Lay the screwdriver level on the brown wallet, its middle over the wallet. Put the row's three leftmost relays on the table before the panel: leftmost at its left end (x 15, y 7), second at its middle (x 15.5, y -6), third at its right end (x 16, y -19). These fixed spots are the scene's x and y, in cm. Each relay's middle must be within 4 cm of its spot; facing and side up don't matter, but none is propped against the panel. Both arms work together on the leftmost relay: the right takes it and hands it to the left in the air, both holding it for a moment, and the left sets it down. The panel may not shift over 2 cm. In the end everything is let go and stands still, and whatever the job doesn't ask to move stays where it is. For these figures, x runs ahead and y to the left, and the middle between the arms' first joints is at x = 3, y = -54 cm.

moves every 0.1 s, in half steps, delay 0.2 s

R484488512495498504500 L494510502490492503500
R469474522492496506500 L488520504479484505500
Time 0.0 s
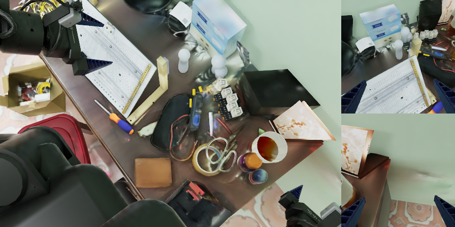C576 R596701247557559557572497431104e520695177 L462671342579558520524500403104e371629274

R449448545490494507500e577480538 L480536507470474510500
R433438554485492511500e654442507 L476546508461466511500
R426434561483488507500 L477550502456462515500
R425440560481486504500 L477550499457462516500
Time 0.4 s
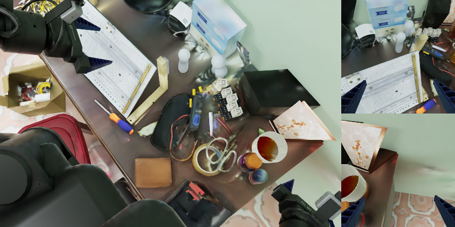C576 R588696252551568553574498432104e532690181 L460676343574564520539484409104e371623276

R415450557479488505500e680284540 L478548494461462514500
R415452557480488503500e616304584 L480548493461460514500
R418460565486486498500e548366603 L482550486462460515500
R416470568492484499500 L484548485463460517500
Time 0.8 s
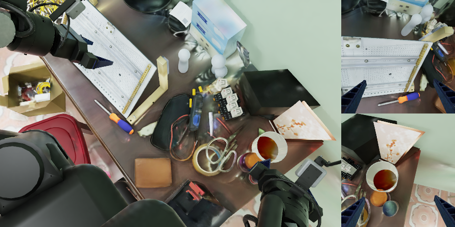C576 R570685265541576550579497439104e567662184 L455686342561577518565464434104e375611283

R410488570496484498500 L486548478463460517500
R411500572501484494500e476468589 L490548475463460517500
R416516571506482491492e473480572 L490548470465460516500
R420528573510480490492 L490546470465458516500
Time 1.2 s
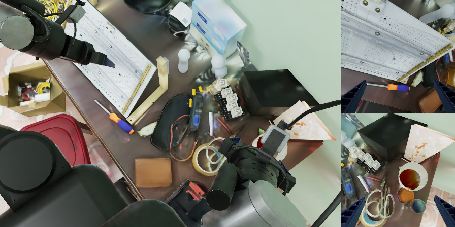C576 R552681279537578550585494448104e570645204 L452696338547588511586458469104e381602291

R432546577509474491482 L492546466465458516500
R447556580509470491486 L494546468467458516500
R475568580506468491481e491510509 L496546464470456517500
R491578579504466492488e498514497 L501546460470454517500
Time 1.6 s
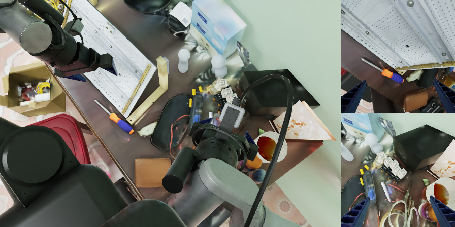C576 R537687296532572562592491463087e564645216 L451706331534594499594466509104e388598301

R519578577503466490484 L506548451471454518494
R529584573501466494489 L508548447474454519494
R544582567501468494486 L516550437480452517460
R550580562501468494491 L519550434485450516460
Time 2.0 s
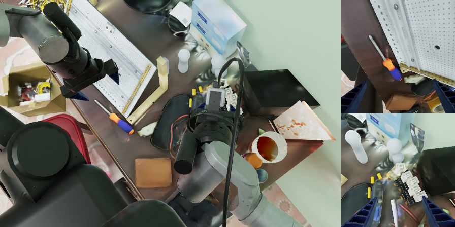C576 R534702313517568572599487489065e563649216 L451716323524597490586484548100e395599311

R547564545499478496487 L522540435488460514460
R539548533498486497491e489512508 L520534446491468511468
R514524519499490498495e490510507 L514516468495484504480
R508508507 L505504486498498501492
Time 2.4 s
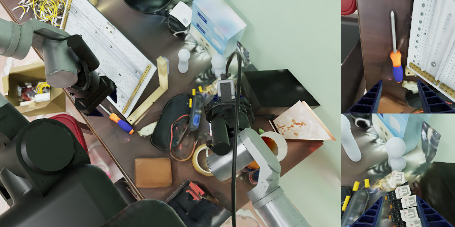C576 R543716325504567574598483510048e562651215 L454725312516598487566499575048e401603318

R498500501
hold
hold
hold
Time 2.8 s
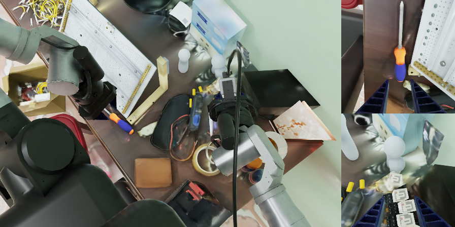C576 R544718326503567574598482513046e561652216 L455727310515598487563501577035e402605320

R493518515500510500500 L503518498
R488536528500518500500 L503538498500500497500
R484552536498520501500 L499554496500498500495
R495556541498522501500 L498560494500498503495
R501548539500514500500 L502550493
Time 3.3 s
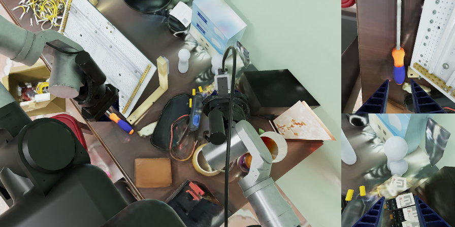C576 R542723330508567574598483505046e556656220 L456732309517598487564499577034e404609323

R509538533 L500540497
R514526522 L499530498
R509518516 L499524498
R507506510500500500464 L497512500500498500477e516504508
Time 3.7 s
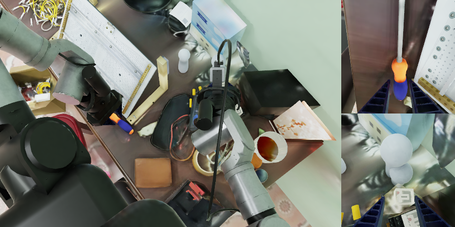C576 R541732338514567573599483497046e545660228 L457741308516598487564500577030e409616327

R504502502500500500464 L496504501500498500477e511496505
R503500500500500500478 L498500504500500500488
R503500500500500500480 L501502502500500500488
R503500500500502500480 L500502503500500500488
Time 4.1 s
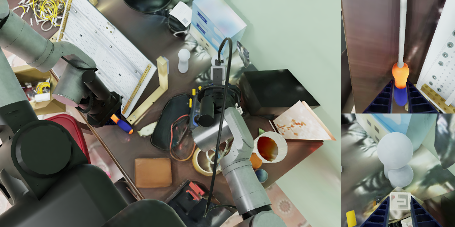C576 R542733339513567573599483497030e543660229 L457743307516598487563500578021e411617329

R504498499499502498480
hold
hold
hold
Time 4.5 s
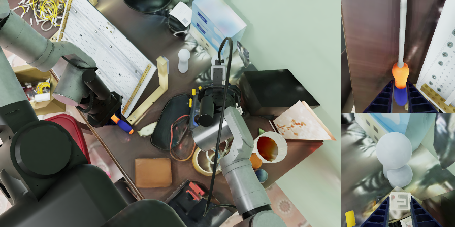C576 R542733339514568572598483497030e543660230 L457743307516598486563500578021e411617328

hold
R500482503 L499476498
R500466507 L500452493
R499450508 L533450461488502507490
R499444506 L565460433477504512490
R491440504 L587470419479508508490
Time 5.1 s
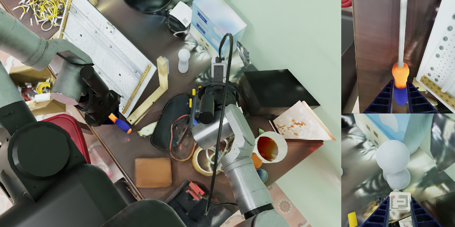C576 R542729340514568572598483497030e544658230 L456738306514598485562503578021e410614327

R482438506 L584482414481506509490
R464440494501494502490 L580488409488502507490
R450440482501490502490 L580490412494500505490
R447452454498478501490 L568492403502498499490
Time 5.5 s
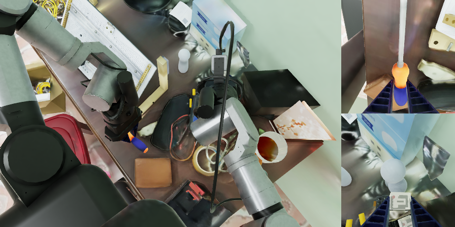C576 R540718340514568572598483497030e548653230 L472733289506595470563520575021e424620333

R449460433497468500490 L561494401509496496490
R467474438497472500490 L540492409508498494490
R467484452498478501490 L527492428507500492490
R484492475498490501490 L507498462
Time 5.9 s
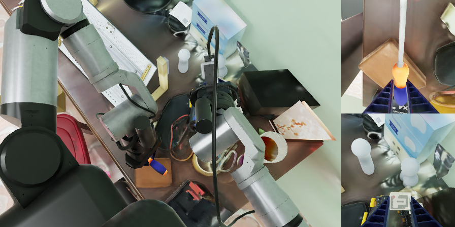C576 R531708331502569572598483513030e556649224 L486732271507596474559517579021e443629336

R494498492 L501496484
hold
hold
hold
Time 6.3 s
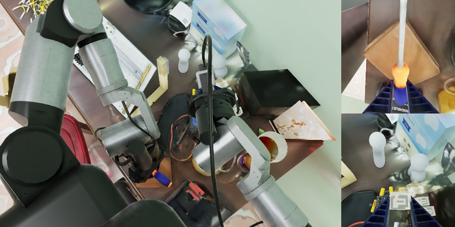C576 R528707326497570572597483520030e560647220 L488732264509597476560514579021e451635334

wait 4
R496498491500496500490 L499514498505498496490
R493498483500494500490 L498528497511498492490
R490500473500492500490 L492526493510500493490
R484500465498488501490 L490520493508500497490
R481500454498484501490 L493516498506498498490
R479498448498482501490 L495512496505500496490
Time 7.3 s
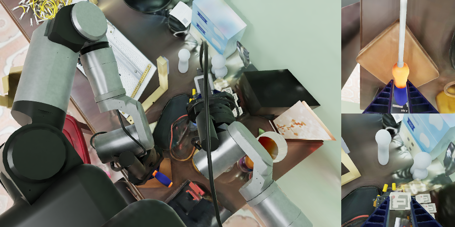C576 R526706322494570571595483525030e562647217 L489736264515597483559505580021e451641334

R478500442497482502490 L497508500503500498519
R476496443498480501490 L496504498500500500519
R475498442498480501490 L492484503490500507513
R475498442497480502490e518502460 L488466507482500513500
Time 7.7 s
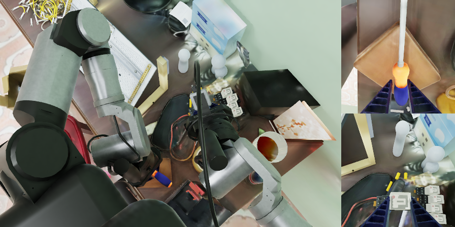C576 R522705311484571569591484538030e567645210 L488738264517598486559501580031e451643333

R470498442497480502490e513504463 L483454535473504510500
R468496446498482501490 L467450556463506507500
R460498452498480501490 L479448590470504492500e370400491
R454502457497480502490 L493440602473506480500e364422476
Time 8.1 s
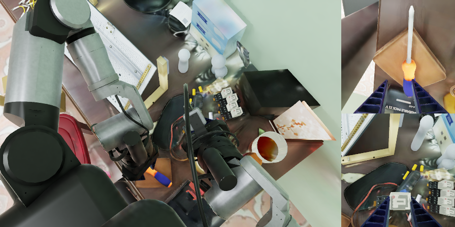C576 R517705299474572564585485551030e571644203 L482730266507595469562521576038e443631335

R450502465498482501490 L520420609481504464500e368430465
R447500472498482501490 L545400613487502452500e377432456
R451500481498484501490 L565386606496502446540e390436451
R457502489500488500490 L573378597502500442540e407444451
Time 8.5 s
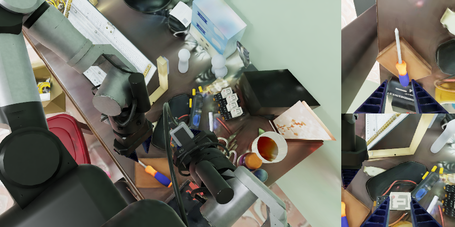C576 R507705291465573559577487562030e571643201 L480722278511589455568526569038e424618333

R465502493500490500490e491516514 L560402572506498454540e435460461
R472502496498492501490 L539436546506498471528
R484500499 L516472518503500488516
L506494508500500497505
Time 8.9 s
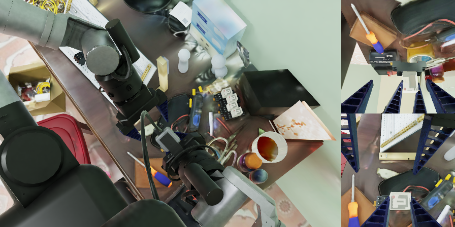C576 R499705289459573555571487569030e570644203 L491702292538581455573503568088e409609326

hold
hold
hold
hold
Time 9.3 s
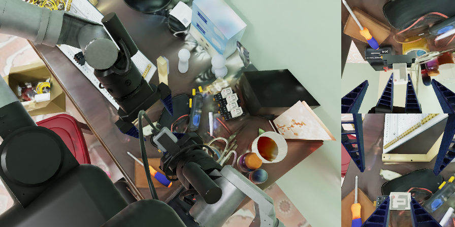C576 R498705289459573554571488570030e570645204 L493700294541580455573500568098e408608325

L510518493500498503500
L518536484
L521548475
L520554473498500504500
L518548477
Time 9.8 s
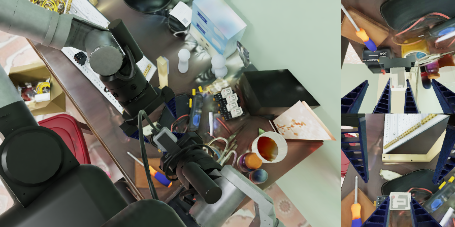C576 R498705289459573554571488570030e570645204 L496705292541580456573500568098e412611327

L514538482
L509528486
L506520491
L502512496498498501460
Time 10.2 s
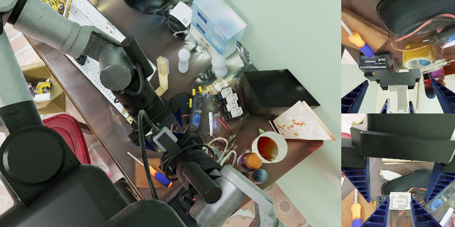C576 R498705289459573554571488570030e570645204 L500713287540580455573502568098e420616332

L500506500498498501460
L498502501500498500472
L501502502500500500487
L500502500500500500486
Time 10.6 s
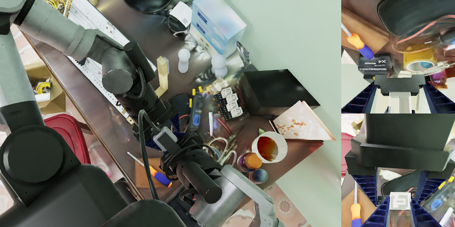C576 R498705289459573554571488570030e570645204 L500715286539580455573502568070e421618332

L498500501500498500486
hold
hold
hold
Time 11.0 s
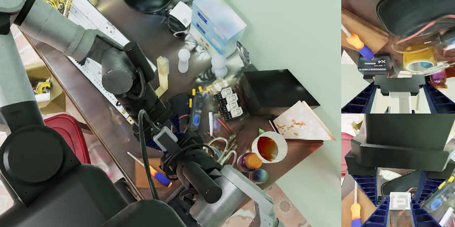C576 R498705289459573554571488570030e570645204 L500715286540580455573502568070e421618332

hold
R500500500500500500519
R500500500500500500519
R500500500500500500514
hold
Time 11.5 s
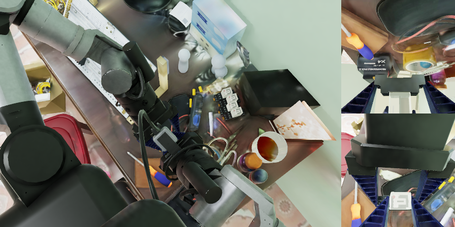C576 R498705289459573554571488570039e570645204 L500715287540580455573502569070e421617332

hold
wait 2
R512482486
R523464471
R556450469498512501500 L479500515497494502490
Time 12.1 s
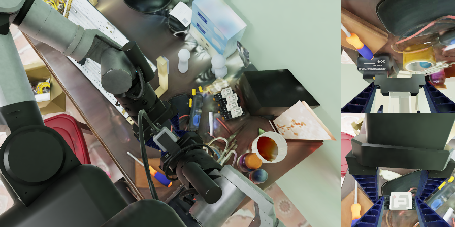C576 R498704288458573554571489570047e570644203 L500715287540580455572502569070e421617332

R581444468498522504500 L456498532494486502490
R609464483498534507500 L430496556492472503490
R619486497494544509500 L408494567492464506490
R625502495494548509500e504506430 L395496569495460506490
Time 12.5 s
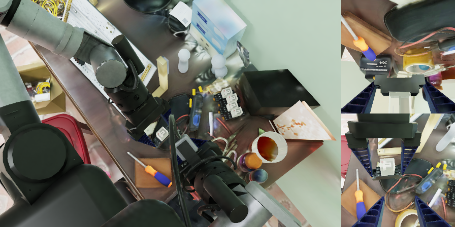C576 R511695282463573557578492562047e575637191 L494714291543579456567505574070e415614329

R626502490499548506500e500510428 L392496566496458505490
R628506479499548506500 L391500567498456507490
R623504475501546504500 L393502571499458508490
R625504471501548502500 L395504574500458507490e441486436
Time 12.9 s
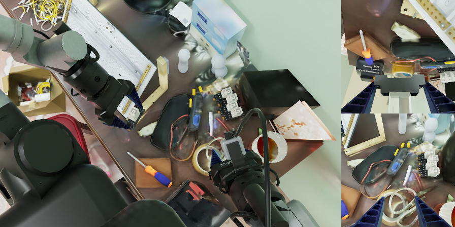C576 R537695280479573565595498532047e576636177 L473713305552579466543510590070e400605317

R621504466501548502500 L398506577505456506490e440500435
R619504460504550502500 L403508578505456504490
R619504453504550502500e484504445 L402508579504458505490
R612500443504550499500e483504446 L398512581505456506490
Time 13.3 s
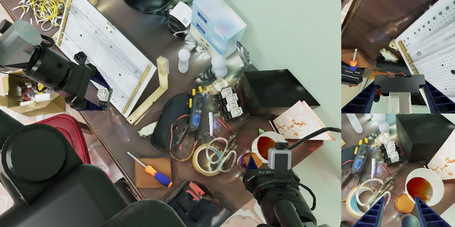C576 R562695274502572570600500497047e575634164 L451714320556582484513511599070e389601305

R610498437506554498500 L400514580508456507490e464522457
R589494425506552495500 L400518580506456505490e462532458
R574490419506552495500 L404520582506456505490
R548490430506540495500 L404526582506452505490
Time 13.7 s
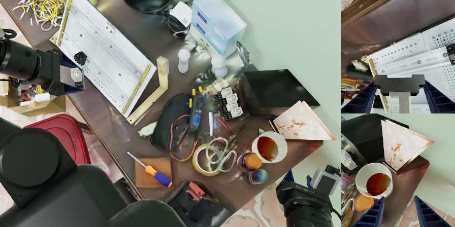C576 R585695262529568567591501459047e571633153 L430717336554584504480507598070e383604297

R532490445504528495500 L403532581506452505490
R515496469500514497500 L414552575507450502490e474566482
R506498491e496508495 L424568573507448502490e474582482
L458572548506466501490
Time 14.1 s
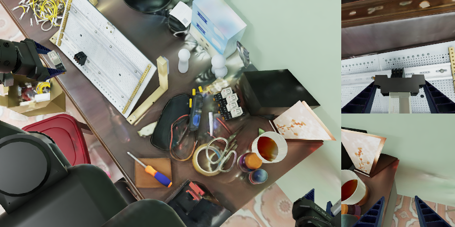C576 R595693249548565559577501436047e568631146 L410723352545586525448502585070e379611294

L484570526503484500490
L495558511502494499490
L499546506
L501530504
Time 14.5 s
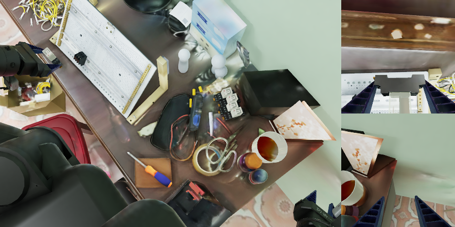C576 R596692249549564559577500436047e567632145 L402737360538585536431500572070e375626292

L502518503e497530485
L500506503e495520484
L501496509
L503496508
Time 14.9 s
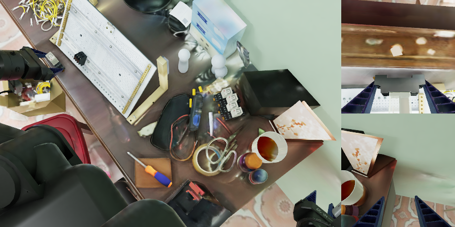C576 R595692249549564559577500436047e567632145 L401744360538585536431500572070e375633292

L504498505
L504498505
L502498503
L501498504
hold
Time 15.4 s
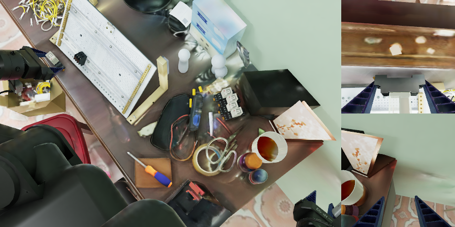C576 R595692249549564559577500436047e567632145 L401743360538585537431500572070e375634291

hold
hold
hold
L500500500501500502523
L500500500500500500523
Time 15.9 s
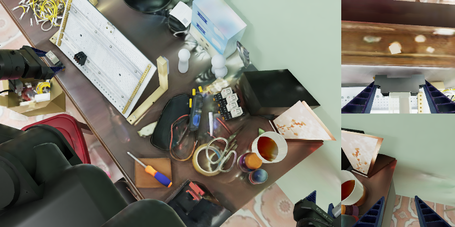C576 R595692249549564559577500436047e567632145 L402743361538585537430500572070e375634291

L500500497500500500517
hold
hold
hold
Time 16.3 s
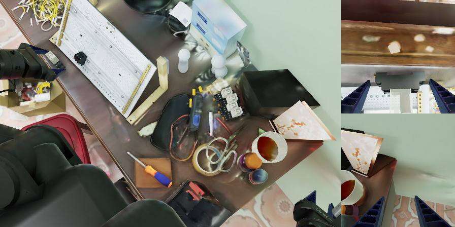C576 R595692249549564559577500436047e567632145 L402743361538585537430499572092e375634291

hold
L489474488
L479450478
L479418461498510501500
L487394448497518502500
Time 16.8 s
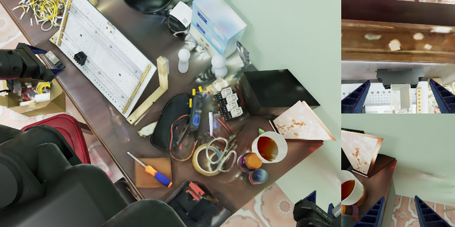C576 R595692249549564559577500436047e567632145 L400740360538585538430499572092e374630289

L528398443496536505500e504410468
L568410441495552506500e515418487
L601420449495556504500
L604432449496556505500
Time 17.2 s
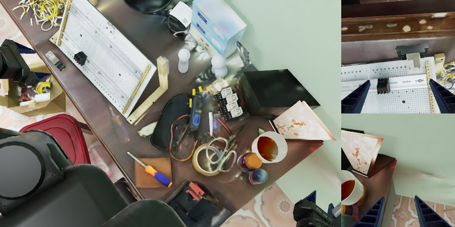C576 R595692249549564559577500436047e567632145 L402720349542587528446499584092e374613283

L611440449495554504500
L614446449495552504500
L617450450497550502500
L617450450497550502500
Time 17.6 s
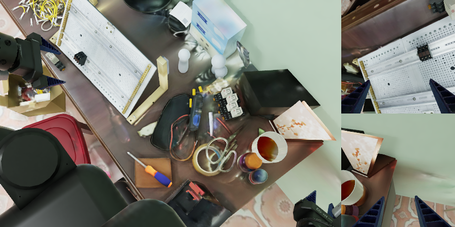C576 R595692249549564559577500436047e567632145 L424706339546588508482501598092e380600286

L617454450498550504500
L618456448500550503500
L620458447501550502500
L619458450504550502500
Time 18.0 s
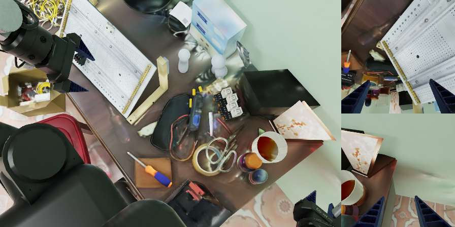C576 R595692249549564559577500436047e567632145 L448696329543590490517503598092e386594294

L619462450507550500500
L622466453510548500500
L625478464516546501500
L632486473519546499500
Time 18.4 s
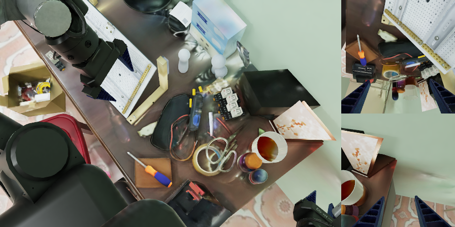C576 R595692249549564559577500436047e567632145 L473688319536591479550500587092e395596307

L632502495523542498500
L632516515528536497500
L628532526527532500500
L624542531526528501500e640534539
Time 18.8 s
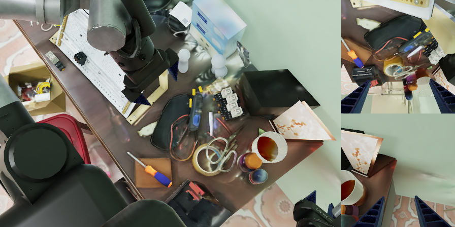C576 R595692249549564559577500436047e567632145 L499688316529594483575489566092e413607326

L614558534525524504490e637518519
L608566540529522506490
L598580533528520507471
L591586530526520506476
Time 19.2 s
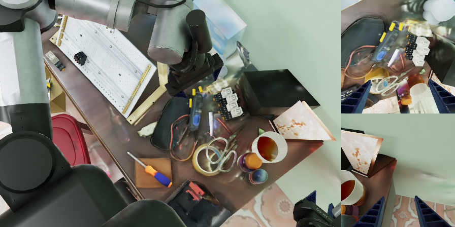C576 R595692249549564559577500436047e567632145 L524698322525597496587479546086e441616334

L569576524521516505474
L550560518516510505485
L524534512508504504492
L505510504
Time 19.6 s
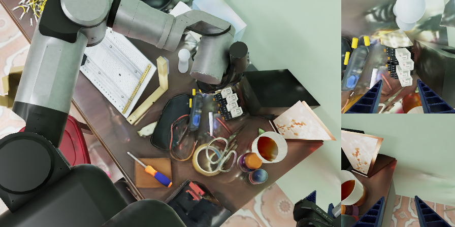C576 R595692249549564559577500436047e567632145 L541714327522597510592476529051e462625332

L499500506
hold
hold
L504522505
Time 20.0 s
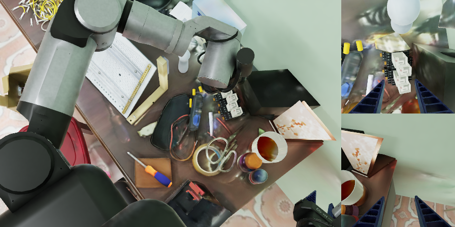C576 R595692249549564559577500436047e567632145 L543716328521597512593476528047e466627331

L509540506
L509558506
L511562509501498502500
L509554509
L508542507
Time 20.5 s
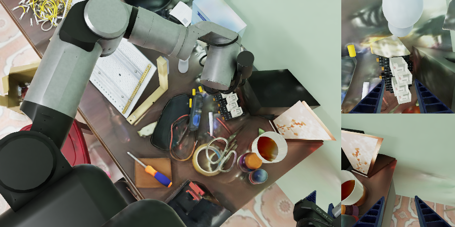C576 R595692249549564559577500436047e567632145 L545725329522597512593476528047e468631329

L506530505
L504524505
L502512503500500500464
L500504500500500500463
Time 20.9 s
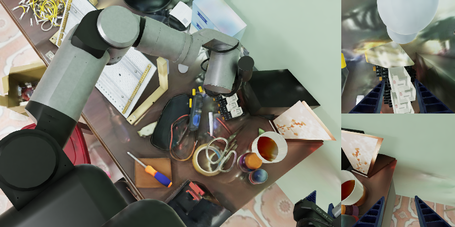C576 R595692249549564559577500436047e567632145 L547732330521597512593476529047e471636328

L500502500500500500477
L500502500500500500480
L499502498500500500480
L499502498500500500480
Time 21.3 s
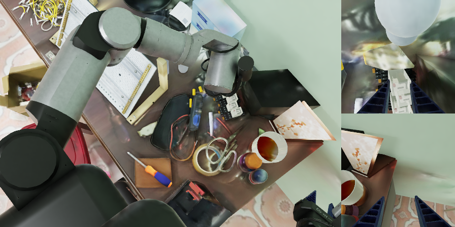C576 R595692249549564559577500436047e567632145 L547733330521597512593476529031e471636327

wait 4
L496474501
L493448500
L496422501
L496412495
L464412482498514497490
L434416467492524496490
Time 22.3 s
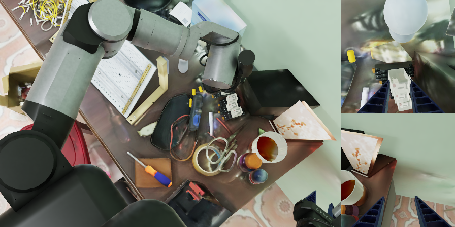C576 R595692249549564559577500436047e567632145 L545723330520597512593477529031e467631330

L409428457490528497490
L404434454490530497490
L394444453492532499490
L391450456492532499490
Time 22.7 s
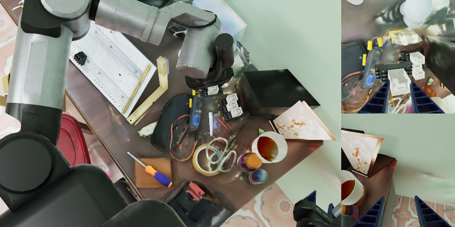C576 R595692249549564559577500436047e567632145 L529708324523597503596477515031e451621334

L386460462492532499490
L384468470493532498490e387456471
L377482484493532500490
L375492495493532500490
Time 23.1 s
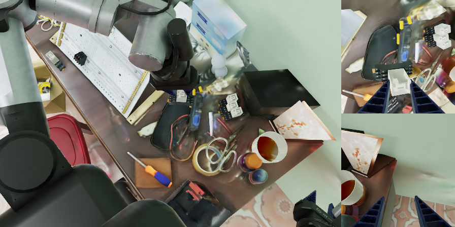C576 R595692249549564559577500436047e567632145 L506698316523597492597476494031e428612332

L375508509496530501490
L377520518500528503490
L381530527502526503490
L383536533504524502490
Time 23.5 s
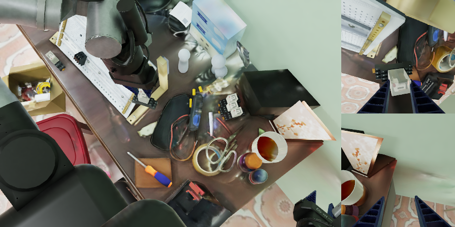C576 R595692249549564559577500436047e567632145 L480698317520597483592476471031e407606323

L385540542506522501490
L387542545507522500490
L390546546509522499490
L390548546509520499490
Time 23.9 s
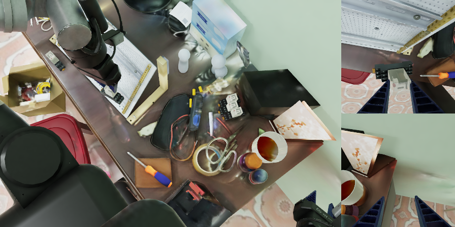C576 R595692249549564559577500436047e567632145 L456706324516597483584478451031e397602314

L391554545510522497490
L394560545514524495490
L425564530510514497490
L454566519504506499490
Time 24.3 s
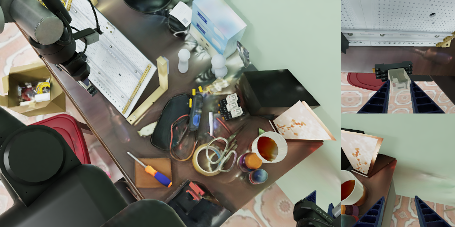C576 R595692249549564559577500436047e567632145 L433717333516598488572480434031e393602310

L485556506
L492546506
L502528503
L502516503
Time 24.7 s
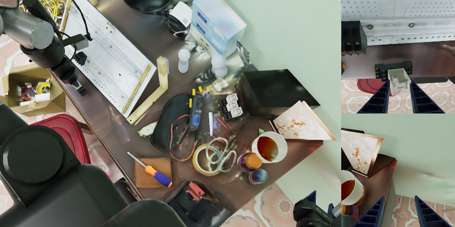C576 R595692249549564559577500436047e567632145 L425729336517598490568481430031e395605314

L504506505
L502502503
L502500503
L504500505
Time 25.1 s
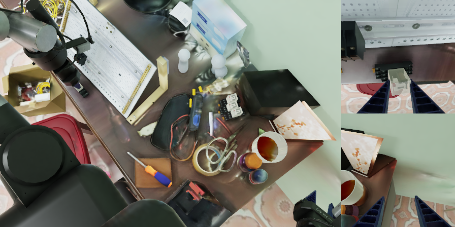C576 R595692249549564559577500436047e567632145 L425733336516598490568481430031e397606316

L504498505
L504498505
hold
hold
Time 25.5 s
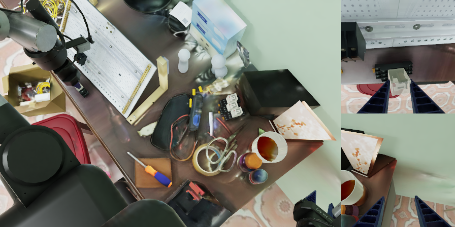C576 R595692249549564559577500436047e567632145 L425733336516598490568481430031e397607317

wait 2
L502500499500500500516
L502500499500500500516
L500500500500500500513
hold
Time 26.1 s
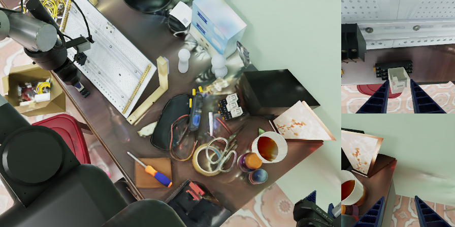C576 R595692249549564559577500436047e567632145 L425733336517598490568481429039e397607317

hold
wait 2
L498474501
L497446502
L538430497500488500500
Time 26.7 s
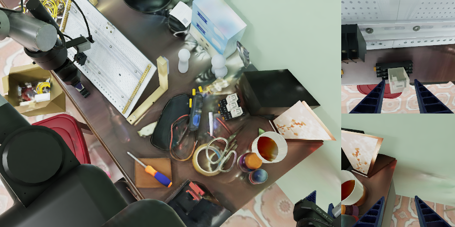C576 R595692249549564559577500436047e567632145 L425732336516598490568481429046e397606316

L575424487496476501500
L602434477494478499500
L610448474496478501500
L617456467494480499500
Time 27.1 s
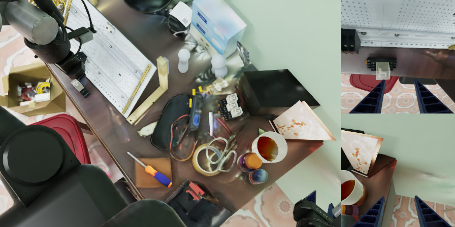C576 R595692249549564559577500436047e567632145 L434718335517598490577481439046e393602311

L618458466496480498500
L618460466496480498500
L619462463496480498500
L619464463498480497500
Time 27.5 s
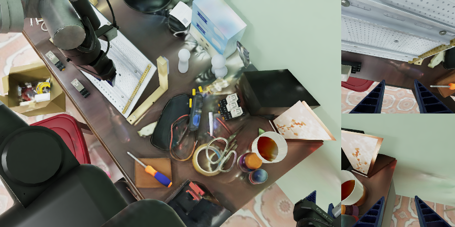C576 R595692249549564559577500436047e567632145 L457709329518598489587479456046e398603315

L617466464498480494500
L618470466498478494500
L621472469501476494500
L624480476502474496500
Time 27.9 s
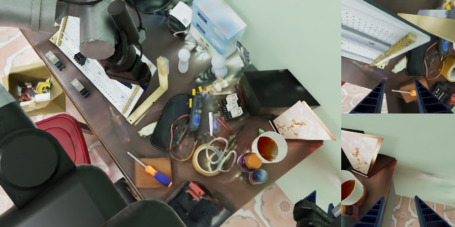C576 R595692249549564559577500436047e567632145 L482702322522597490593476473046e409606324

L623490482502474496500
L624506494500472497500
L626516502500472497500
L621530516500470497500
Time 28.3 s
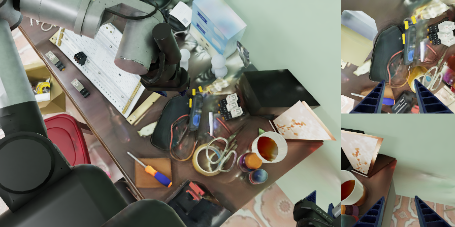C576 R595692249549564559577500436047e567632145 L507700317525597496596474493046e428611332

L613542522500470500500
L606554527501470502500
L603560529501470502500e609534480
L579552524501476502500e585528478
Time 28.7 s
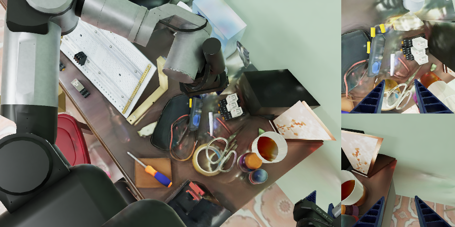C576 R595692249549564559577500436047e567632145 L532707319527596501595473514046e451619334

L559540524501480502500
L531520515501488502500
L505508506
L497502502
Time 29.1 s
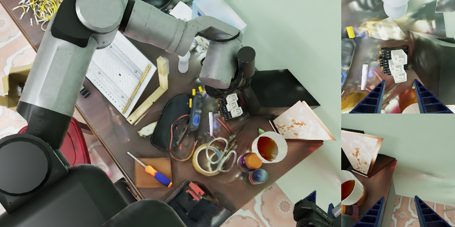C576 R595692249549564559577500436047e567632145 L547716323525597506592474528046e467625330

hold
hold
L502522503
L508542504
L511558505
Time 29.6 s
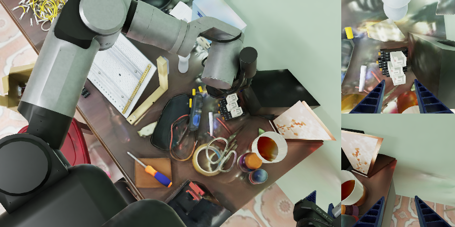C576 R595692249549564559577500436047e567632145 L548717324525597506592474529046e468626329

L512562506
L509554506
L506544505
L506530505
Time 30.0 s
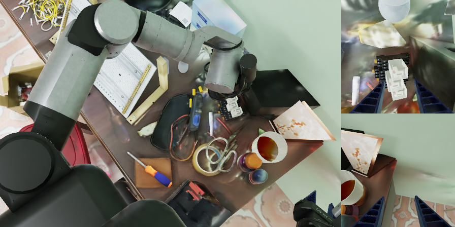C576 R595692249549564559577500436047e567632145 L550727324525597506592474529046e472632328

L504524502
L501512502499502498464
L500506500499502498464
L500502503500500500477
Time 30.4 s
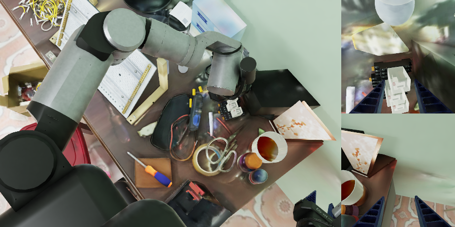C576 R595692249549564559577500436047e567632145 L551733325525597506592474529040e474635326

L500502500500500500480
L500502500500500500480
L500502500500500500480
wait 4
L497476500
L494450499
L494424499
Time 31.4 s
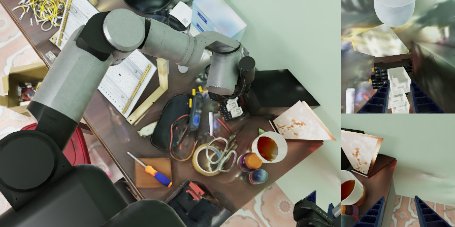C576 R595692249549564559577500436047e567632145 L551733325525597506592474529032e473635327

L495414496
L463414487498512497490
L435418476495524496490
L408430468496530498490
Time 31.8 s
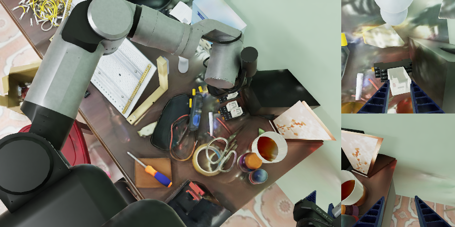C576 R595692249549564559577500436047e567632145 L547719325525597506593474527032e467627329

L403434462495534496490
L394442463495534496490
L391448466495532496490
L383460469496534498490
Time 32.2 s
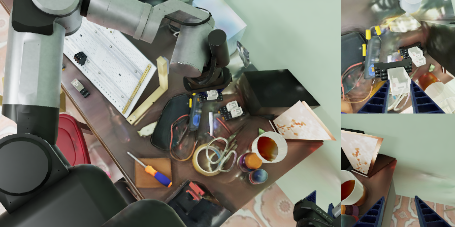C576 R595692249549564559577500436047e567632145 L529705320527596497596473508032e448617334

L384468476496534498490
L378480482496532498490
L377490488496534498490
L378508495496534501490
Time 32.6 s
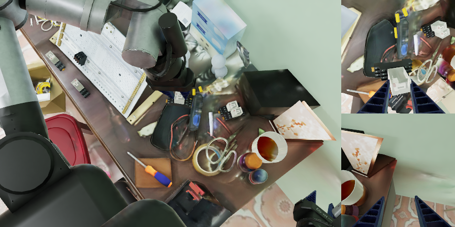C576 R595692249549564559577500436047e567632145 L504697314527595487594471484032e424610331

L377520501497532502490
L378534505500530503490
L381544507500530503490
L387556501502530503490
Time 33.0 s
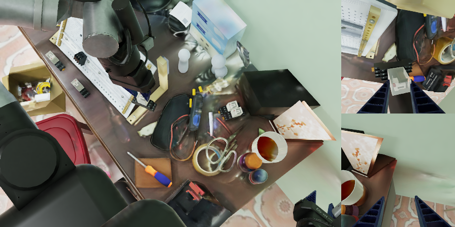C576 R595692249549564559577500436047e567632145 L479699315523595479587471460032e406605323

L393566499507528502490
L404576481512528503490
L413582469515528504490
L445576468508520501490
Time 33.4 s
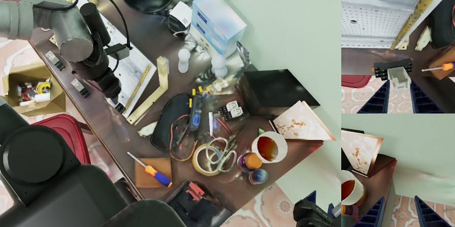C576 R595692249549564559577500436047e567632145 L456712316516597480575475439032e399603317

L471570477503508500490
L491556487
L492544493
L498528501
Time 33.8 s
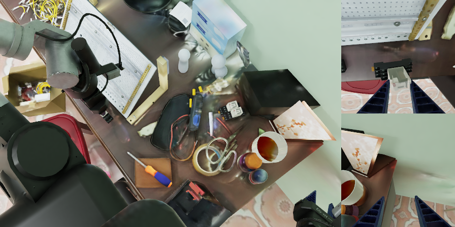C576 R595692249549564559577500436047e567632145 L447727312514598485567479429032e400605318

L497518500
L500508500
hold
hold
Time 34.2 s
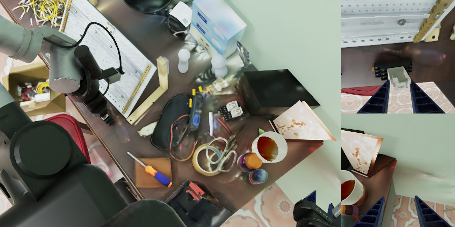C576 R595692249549564559577500436047e567632145 L446733311513598484567479429032e403608322

hold
L500500500501500502516
L500500500501500502516
L500498497500500500512
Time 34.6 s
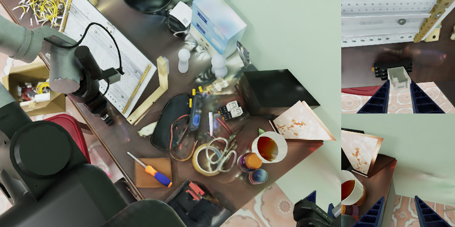C576 R595692249549564559577500436047e567632145 L446733311513598485568480429033e403608322

hold
hold
hold
hold
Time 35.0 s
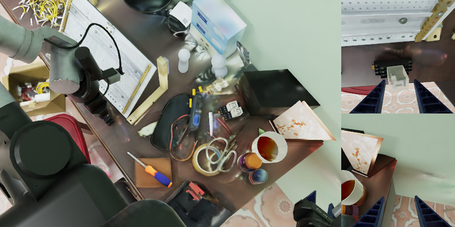C576 R595692249549564559577500436047e567632145 L446733311513598485568480429045e403608321

L498472507
L494442512
L501410529500500500509
L508390539500502500509
L513404542503502498511
L512426536503500498507
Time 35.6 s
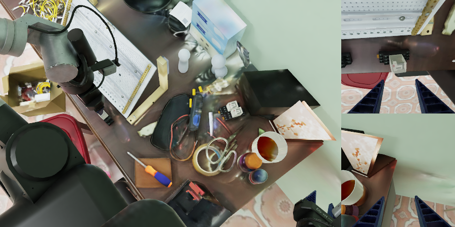C576 R595692249549564559577500436047e567632145 L445719314512598483568480430051e397602314

L505464521
L504490512
hold
hold
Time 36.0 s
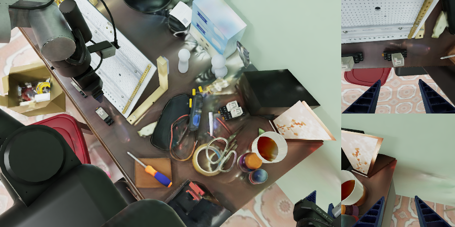C576 R595692249549564559577500436047e567632145 L447707319513598484568480429059e393599308

hold
hold
hold
hold
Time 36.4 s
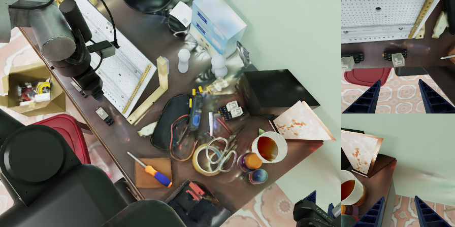C576 R595692249549564559577500436047e567632145 L447707319513598484568480429059e393599308

hold
hold
hold
hold
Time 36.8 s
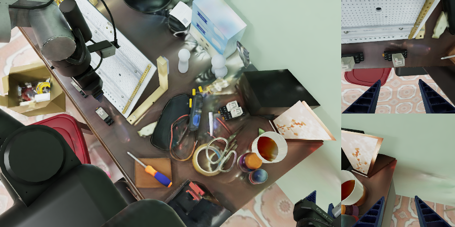C576 R595692249549564559577500436047e567632145 L447707319513598485568480429059e393599308

hold
hold
hold
hold
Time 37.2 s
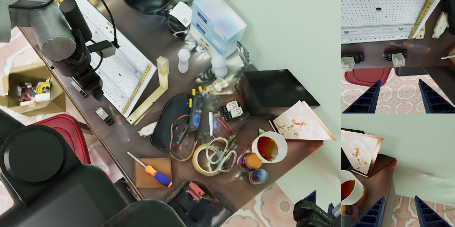C576 R595692249549564559577500436047e567632145 L447707319513598485568480429059e393599308

done
